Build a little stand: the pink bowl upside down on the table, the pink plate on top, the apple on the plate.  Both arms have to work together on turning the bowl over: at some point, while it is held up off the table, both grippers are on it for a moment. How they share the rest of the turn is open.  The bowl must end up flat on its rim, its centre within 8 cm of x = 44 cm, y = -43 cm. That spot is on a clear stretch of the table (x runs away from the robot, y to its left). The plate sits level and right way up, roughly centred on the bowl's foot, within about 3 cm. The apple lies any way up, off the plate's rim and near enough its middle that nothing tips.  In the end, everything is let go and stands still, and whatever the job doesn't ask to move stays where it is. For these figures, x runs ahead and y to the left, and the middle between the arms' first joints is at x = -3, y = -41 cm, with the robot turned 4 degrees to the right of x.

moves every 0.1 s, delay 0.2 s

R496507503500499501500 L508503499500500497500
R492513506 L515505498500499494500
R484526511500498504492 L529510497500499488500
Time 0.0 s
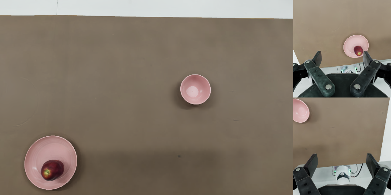C581 R608624267503600497600497491088e602583154 L387615266504600497599496489086e396584156

R478536516501497505492 L540514495500498483500
R470549521501497508489 L553519493500496477500
R465558524502496509500 L561522490500495473500
R461563525502496510492 L566524486500494471495
R460565525502495510500 L568524482500494470495
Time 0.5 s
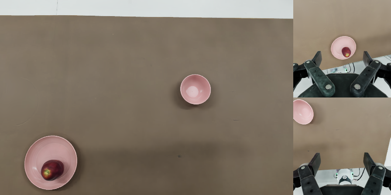C581 R600636273498600497600501494076e601583157 L403620266525597496596475489086e396583154

R459565525502494510492 L569524480500493470494
R460564525502494510500 L571524479500493469500
R461561524502494510493 L571524479500493469500
R463559523502494510500 L570524479501494469500
R466555522502495510493 L569524480501495469500
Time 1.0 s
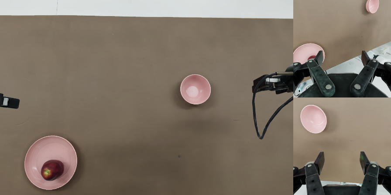C581 R586660282488599497599512499067e600586164 L430629264560580497580440495081e396582148

R468553520502495509500 L568524480501495470500
R472548518502495509492 L565523481501495471500
R473545516502495508500 L562522483502495472500
R477541513502496507492 L558519484502495474495
R479538511502497505500 L553517485502495475495
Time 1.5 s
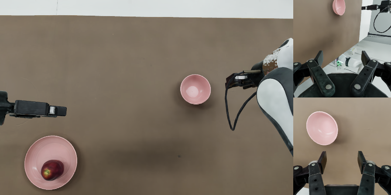C581 R574682289478598497597522505055e597590174 L459639260588547500547412499081e397582143

R481534508502498504493 L548515486501495478494
R483530507502499503500 L544514489501495479500
R486526504502499503492 L539513492501496482500
R489522503502499503500 L537514496501496483500
R491517501502499503492 L532513499501496485500
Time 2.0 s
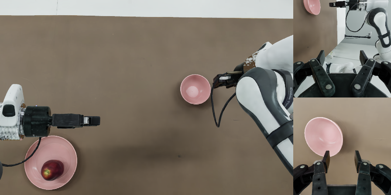C581 R569694292477597497597523506048e596593180 L477644255597522503522403500074e398582144

R493514501502499503500 L529513500501497486500
R494508501502499503500 L524511500501497488500
R495504501502499503500 L521508500500498490500
R495502501502499502500 L516505500500499491495
R496501501 L513503500501499493495
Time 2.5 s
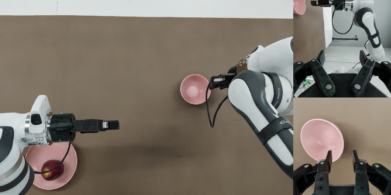C581 R567699292476597497597524506039e595594182 L488648254600507506507400501074e400582149

R496501501 L508501501501499495495
R496501501 L504500501501499496500
R497501500 L501498501501499497500
L500498501501499497500
hold
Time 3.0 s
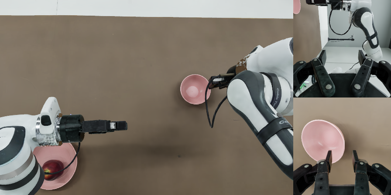C581 R566699292475597498597525507039e595594182 L491649254600502506502400501069e401583152

hold
R501498499
R501498499
R501498499
R501498499
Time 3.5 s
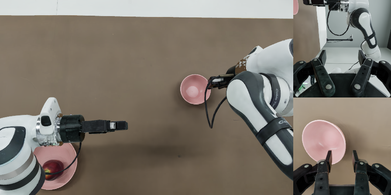C581 R566700292475597498596525508039e595594182 L491649254600500507500400500069e401583152

R501498499
R500498499
R500498499
R500498499
hold
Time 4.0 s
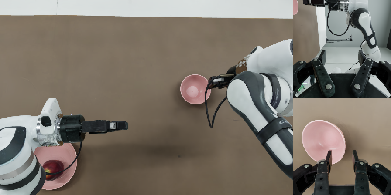C581 R566700292475597498596525507039e595594182 L491649254600500507500400500069e401583152

hold
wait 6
R498509500
R497518500
R495527500
R494533503
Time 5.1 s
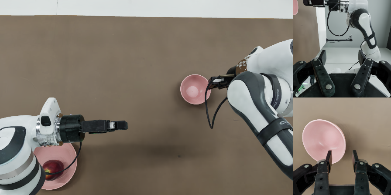C581 R566700292475597498596525507039e595594182 L491649254600500507500400500069e401583152

R493533505
R494531508
R494525509
R495520509
R496514509
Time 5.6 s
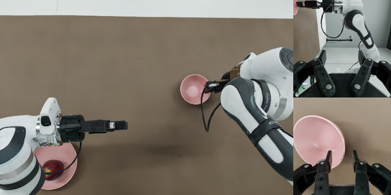C581 R565709290475597498596525507039e595595183 L491649254600500507500400500069e401583152

R496510509
R497508509
R497507508
R497507508
R497507508
R497507508500500500461
R497506507500500500461
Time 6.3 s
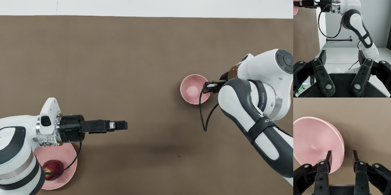C581 R565711291475597498596525507039e595596185 L491649254600500507500400500069e401583152

R497503506500500500463
R498500506500500500478
R499498504500500500493
R500497502
R501497500
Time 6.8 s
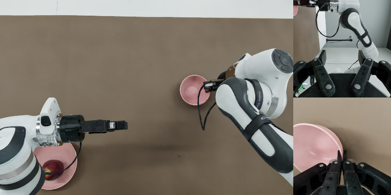C581 R564713292475597498596526507005e594597186 L491649254600500507500400500069e401583152

R501498498
R501499497
R501499497
R501499497
R501499497
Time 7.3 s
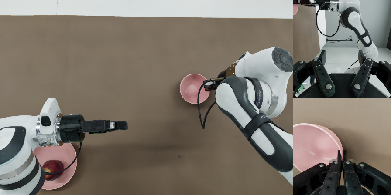C581 R564712293475597498596525507004e594597187 L491649254600500507500400500069e401583152

R499491498
R498482498500500502496
R496472497499500507496
R495464495499500513496
R492455490499500519496
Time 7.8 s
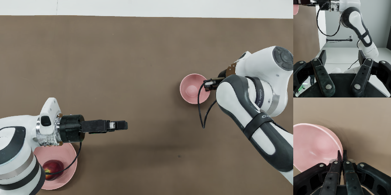C581 R562709293471596497595529507004e595597185 L491649254600500507500400500069e401583152

R490450487499500524496
R484449482499500526496
R478451478499499527496
R472456474499499527496
R468462470499500527496
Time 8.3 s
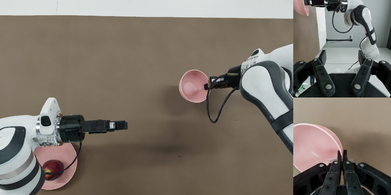C581 R555691290442581495581558505004e599594182 L491649254600500507500400500069e401583152

R466468466499500527496
R465472462498500527496
R465475460498500527496
R465477460498501527496
R465479460498501526496
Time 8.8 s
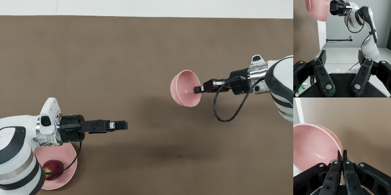C581 R541679283418556493556583504004e601592179 L491649254600500507500400500069e401583152

R465481459498501526496
R466483459498501525496
R467484460497501524496
R469487462497501523496
R471489464497501521496
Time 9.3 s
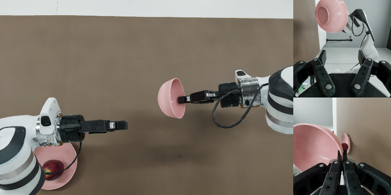C581 R524669272402519492519598502004e601591177 L491649254600500507500400500069e401583152

R474491467498501519496
R476494470497501518496
R478496473497501517496
R480499476497500516496
R482501478497500514496
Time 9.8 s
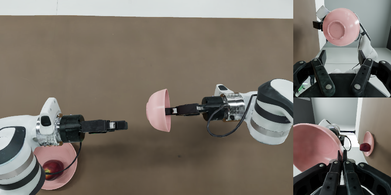C581 R513663263401493492493600501004e600592178 L491649254600500507500400500069e401583152

R484502481497500512496
R486503483497500510496
R488504484498500508496
R490504485498500506496
R492505486498500505496
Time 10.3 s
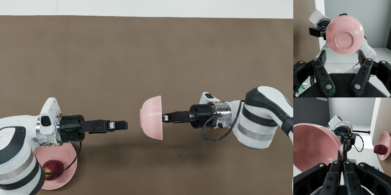C581 R507661259403478492478598500004e599593180 L491649254600500507500400500069e401583152

R495506488497500503496
R497508490
R499508491
R499508491
R499508491
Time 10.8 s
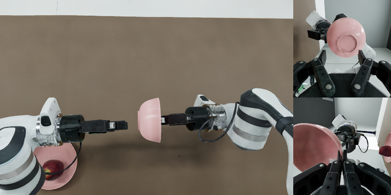C581 R506660258404474493474596500004e599594182 L491649254600500507500400500069e401583152

R499508491
R499508492
R500505495
R501503498
R502501501
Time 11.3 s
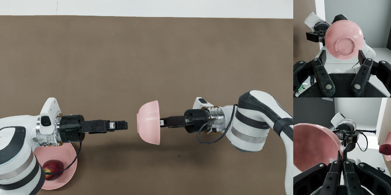C581 R505662255404474493474596498004e599594182 L491649254600500507500400500069e401583152

R501500502
hold
hold
hold
hold
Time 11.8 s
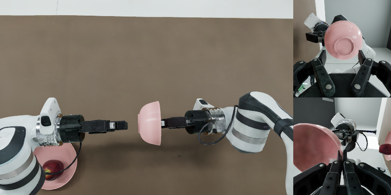C581 R505662255404474493474596497004e599594182 L491649254600500507500400500069e402583152

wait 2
L509499501500501501500
L517499502500502502500
L523499503500502502500
L526501506500502503500
L522503507499502503500
L518505509
L512507509
L508508509
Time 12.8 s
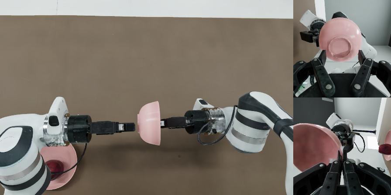C581 R505662255404474493474596497004e599594182 L498647253600502504502400500069e402583152

L506509509
L506508508
L506508508
L506506507
L504505505
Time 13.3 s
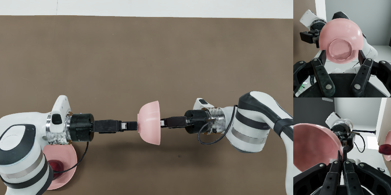C581 R505662256404474493474596498004e599594182 L499648254600503504503400500069e403583154

L502502503
L499500501500500500460
L498499500500500500460
L499499499500500500460
R499497496 L502501496500500500460
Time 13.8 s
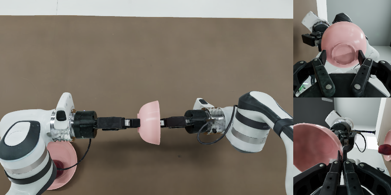C581 R506663256403475494475597498005e599594182 L499649256600503504503400500052e404584156

R499497496 L503501495500500500460
R499497496 L503501495500500500460
R499497496 L503501495500500500460
R499497496 L502501495
R499497496 L502501495
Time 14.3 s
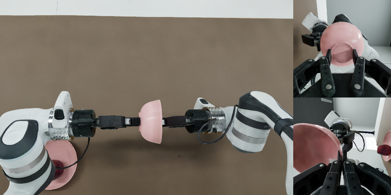C581 R506663256403475494475597498004e599594182 L499648256600503504503400500047e404584156

R499497496 L502501495
R499497496 L502501495
R498497496 L501501495
R498497496 L499501495
R498497496 L499501495
R498497496 L499501495
R498497496 L499501495
R498497496 L499501495
R498497496 L499501495
R498497496 L499501495
R498497496 L499501495
R498497497 L499501495
R498497497 L499502495
R498497497 L499502495
R498497497 L499502495
R498497497 L499502495
R498497497 L499502495
R499498497501499501525 L499502495
R499498497501499500525 L499502495
R505499497501499500524 L499502495
R513507503500501498512 L497500498
R528512508500502498500 L495498500
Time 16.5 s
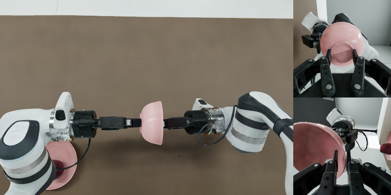C581 R504661254404472491472596497029e599594182 L500649255600503503503400501047e404584156

R540516509500502498500 L494496501
R552518510500502497500 L495499501501499501490
R560519511499503498500 L495501501501499504490
R553517510499503499500 L495502501501499504490
R553516509498503499500 L495506500501500507490
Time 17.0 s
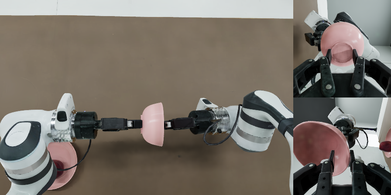C581 R512662255404473490474596499029e601594182 L500650255600504503504400501047e404584155

R553516508499502499500 L497508498500500509490
R551518507498502498500 L498507498499500510490
R554517507498502498500 L499508498499500512490
R557516508498502498500 L501509497499500514490
R554515508498502499500 L502509497499500514490
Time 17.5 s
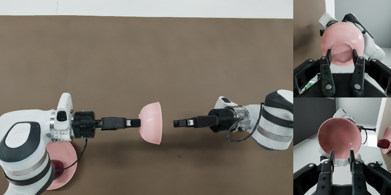C581 R528662256404473491473596500029e606594182 L498655256599514504514401501047e404583154

R553514508498502499500 L503513498499500518490
R551514509497501499500 L503518498499500521490
R538514509497501498500 L503521499498500524490
R527514509497500498500 L504522499498500525490
R517515508497500498500 L504522500498500526490
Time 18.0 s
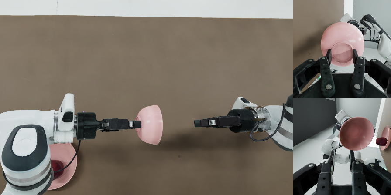C581 R544662257404473493473596500029e610594181 L497665255591542504541409503047e404583152

R512515507498500498500 L504523500499500526490
R511515507497500498500 L504524501499500525490
R511515507497500498500 L505525502499499525490
R511514508 L505527503498499525490
R509511507 L506530504498499525490
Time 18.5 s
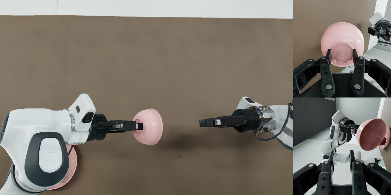C581 R546663257404473492473596499029e611595182 L496674254573568504568427504047e406583151

R505507505 L507532506498500525490
R501503502 L508533507498500525490
L509534508498499525490
R497498499 L510534509498499525490
R497498498 L510534508498499525490
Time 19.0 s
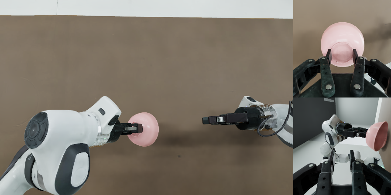C581 R548666259404473493474596497029e613596184 L494684252545589503589455505047e409584155

R497498498 L510534507497500525490
R497498498 L508533507496499525490
R497498498 L508533507496499525490
R498498498 L508532508497499519490
R499498499 L508530508498500512490
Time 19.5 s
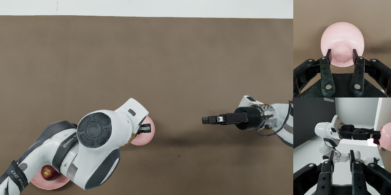C581 R548666259404473493474596497029e612596184 L494696252513599502599487507047e415588163

R499498499 L506527508498500507490
R500499498 L502523507499499505490
L502517506499499504490
R500501498 L503514506500499503490
R500501498 L505513505
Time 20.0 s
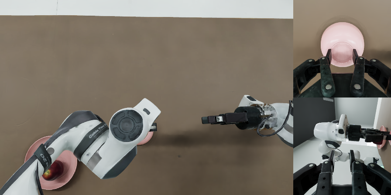C581 R548665259404474493475597498029e612596184 L495704253503600500600497507047e420591170

R500501498 L505514506500500503490
L505515506
L505513506
L506510506
L506508507
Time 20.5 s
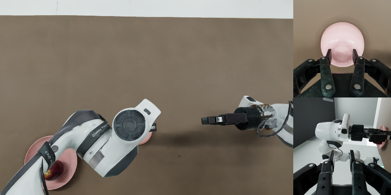C581 R548666258404474493474597497029e612596184 L494707253501600499600499507047e421592171

L505508507
L505508507
L505508506
L504507504
L502507502
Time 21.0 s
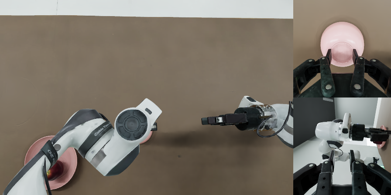C581 R548666258404474493475597497029e612596183 L495708254501600500600499507047e422593172

L500506500
L499506499
L499506498
L499506498
L499506498
L499506498
L499506498
L499506498
L499506498
L499504498499500501518
L499502498499500501519
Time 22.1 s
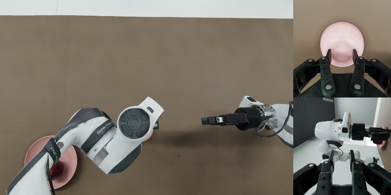C581 R548666258404475493475597497029e612596183 L496708255501600500600499507047e422594173

L499492498499500501519
L499482498499500501513
L493461497500500498500
L487445494500500496500
L464439485501500492500
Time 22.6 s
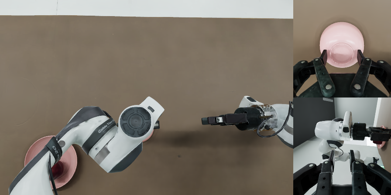C581 R548666258404475493475597497029e612596183 L497707256500600500600500507065e421593172

L442438475500500488500
L418451465500501485500
L403467457500501484500
L398480452502501483500
L400489450503501483500
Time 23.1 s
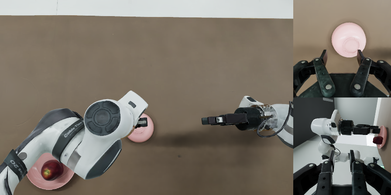C581 R548666258404475493475597497029e612596183 L478690254514599499599486508065e410586158

L404492450504501483492
L407493451504501483492
L410492452504500482487
L413492453504500482495
L415492453504501481490
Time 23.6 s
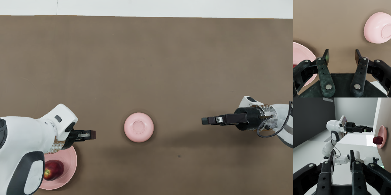C581 R548666258404475493475597498029e612596183 L445690244529596500595471508057e397582138

L419491452504501481495
L425490454504501481490
L430490457504501481495
L437490460505502482490
L442492463505502484495
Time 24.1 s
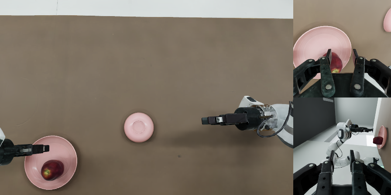C581 R548666259404474493474597498029e612596183 L410690233546589501588454510042e387584123

L449498466505502486490
L454501470505502487495
L464509475505503488490
L471518480504503489495
L483526486503503492495
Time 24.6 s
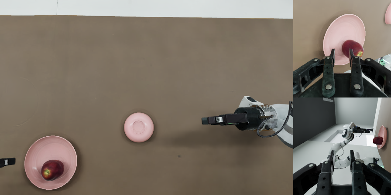C581 R548666258404474493474597498029e612596183 L388692223560580505579440509031e384585119

L493531490502503495500
L503528496502503496500
L510525500503502497500
L514520502503502496500
L515515501504501496500
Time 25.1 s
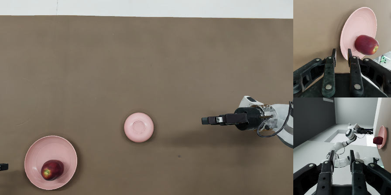C581 R548666259404474493474597498029e612596183 L380702219563578503578437509026e383584126

L514508501505501495500
L513503500505501495500
L513499500505500495500
L513497501505500495500
L513496501506500495500
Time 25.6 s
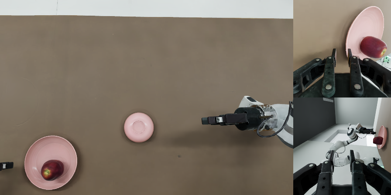C581 R548666259404474493474597498029e612596183 L381707219562578501578438509026e383583132

L513496501506500495500
L512497499505500496500
L509497499503500497500
L506496499
L503495500
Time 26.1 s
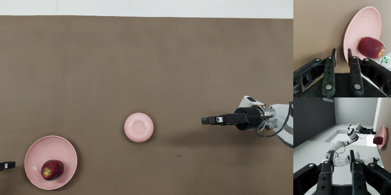C581 R548666259404474493474597498029e612596183 L383708219565576503576435506026e383583132

L502495500
L501495500
L501496499
L500498499
hold
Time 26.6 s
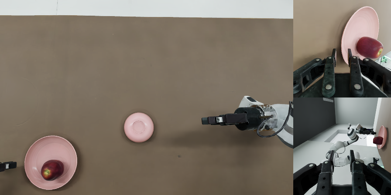C581 R548666259404474493474597498029e612596183 L384706220566575505575434505026e383584130

L499501499
L498501499
L498501499
L498501499
L498501499
L499501499
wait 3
L505508499
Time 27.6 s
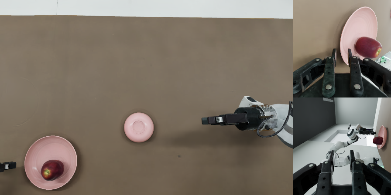C581 R548666259404474493474597498029e612596183 L384706219566575505575434505026e383584129

L512515500
L517521500
L522525503
L521524504
L519523505
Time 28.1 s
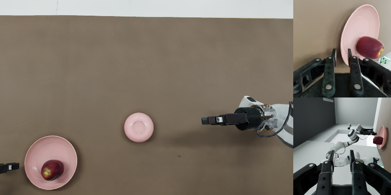C581 R548666259404474493474597498029e612596183 L387709218566575505575434507026e383584130

L513520505
L508517505
L504513505
L502510505
L501509505
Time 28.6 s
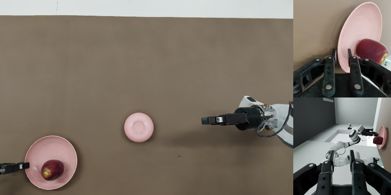C581 R548666259404474493474597498029e612596183 L393714218566575505575434508026e383583133

L501508505
L501508504
L500506503
L499503503
L498499503
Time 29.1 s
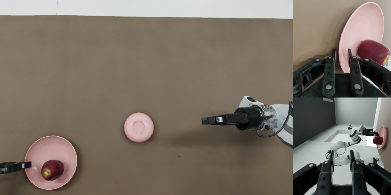C581 R548666259404474493474597498029e612596183 L393716219566575504575434506026e383583136

L498497503
L499497502
L500497500500500500473
L501498499500500500473
L501498499500500499474
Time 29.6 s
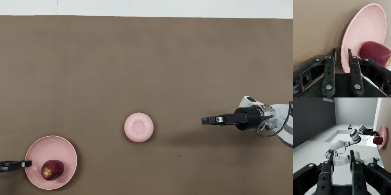C581 R548666259404474493474597498029e612596183 L393716220565576504576435505026e384583137

L501498499500500499490
L501498499
L501498499
L501498499
L501498499
L501498499
hold
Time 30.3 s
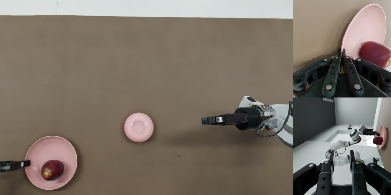C581 R548666259404474493474597498029e612596183 L393716220565576504575435505004e384583137

hold
L501493501
L503488501
L506478503
L508469504
L515459506
L519452507
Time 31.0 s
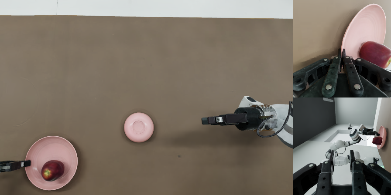C581 R548666258404474493474597498029e612596183 L394714220566575503575434505004e384583135

L529450511
L536452513
L540463514
L543473515
L538483514
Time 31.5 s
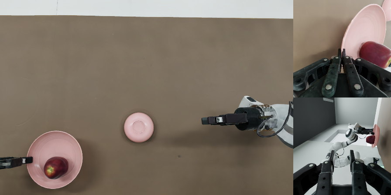C581 R548666258404474493474597498029e612596183 L404699226566575504575434505004e384584126

L540490518
L542494521501497501496
L538496520500497501496
L539498521500497502496
L540501522
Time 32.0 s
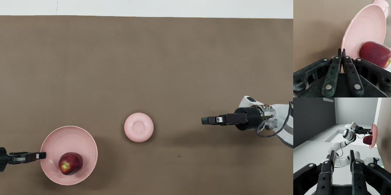C581 R548666258404474493474597498029e612596183 L419695230567575504574433504004e385584125

L535502522
L538504524
L540504526
L536504525
L538505525
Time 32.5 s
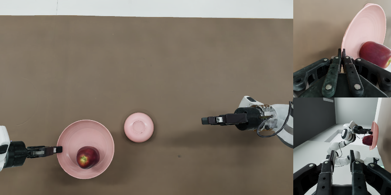C581 R548666258404474493474597498029e612596183 L433694236567574505574433504004e387583130

L540504526
L537504524
L539504525
L542504526
L537504525
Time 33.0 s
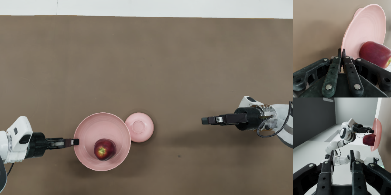C581 R548666258404474493474597498029e612596183 L447694242566575504575434504004e391582139

L540505526
L542505527
L538505525
L537508523
L532509521
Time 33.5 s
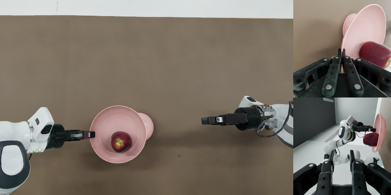C581 R548666258404474493474597498029e612596183 L461694249566575504575434504004e397582147

L528510519
L521508516
L518509514
L515510512
L513510511
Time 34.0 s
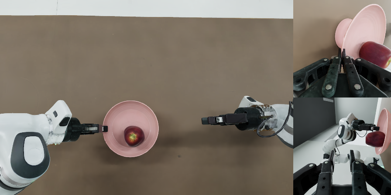C581 R548666258404474493474597498029e612596183 L469696253566575503575434504004e402583154

L512510510
L511508509
L509509508
L507510507
L506511506
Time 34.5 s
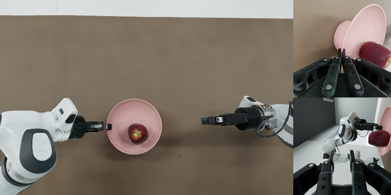C581 R548666258404474493474597498029e612596183 L472699254566575503575434505004e405584157

L505510506
L505507506
L505505506
L505503506
L505503506
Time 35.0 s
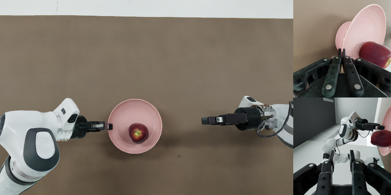C581 R548666258404474493474597498029e612596183 L472701254566575503575434507004e406584158

L505503506
L505503505
L503502503
L502501502
hold
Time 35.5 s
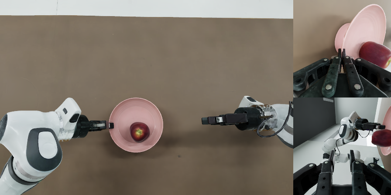C581 R548666259404474493474597498029e612596183 L473702256565576505576435506004e406585159

hold
hold
hold
L499499499500500499526
L499499499500500499526
L498499499500500500526
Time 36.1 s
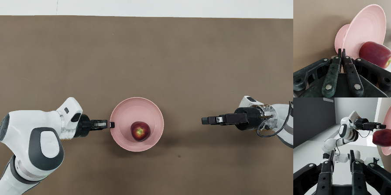C581 R548666259404474493474597498029e612596183 L473702256565576505576435506004e407585159

L497500498499501500514
L494497498
L491494497
L485487497
L479480496
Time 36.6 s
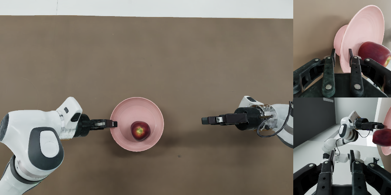C581 R548666259404474493474597498029e612596183 L473701257566575505575434506030e406585159

L472471494
L467464491
L463458489
L460455487
L470467485
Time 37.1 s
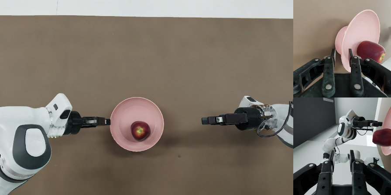C581 R548666259404474493474597498029e612596183 L466693259566575505575434504030e402584155

L480481485
L489494485498499502500
L493502485497499503500
L494504487497499503500
L494503488497499503500
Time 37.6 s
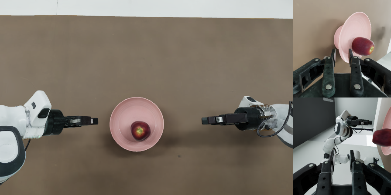C581 R548666259404474493474597498029e612596183 L460684258567574506574433504030e397582149

L495500490
L497498492
L499497495
L500498497
hold
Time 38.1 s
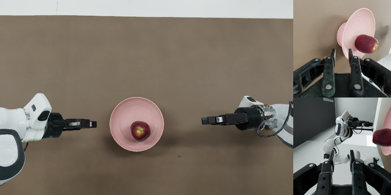C581 R548666259404474493474597498029e612596183 L458685255565576504575435506030e397582147

L499501502
L499502503
L499502503
L499502503
L500502503
L500502503
L500502502
L500502502
L500502502
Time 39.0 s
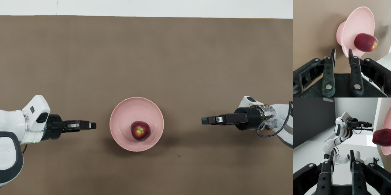C581 R548666259404474493474597498029e612596183 L458684254565576505575435506030e396582146

L500502502
L501502502
L501502502
L501502502
L500501502
L500501502
L500500502
L500499502
L501498502
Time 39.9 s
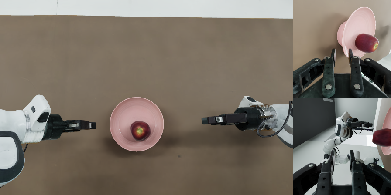C581 R548666259404474493474597498029e612596183 L458685254565576505576435506030e396582146

done
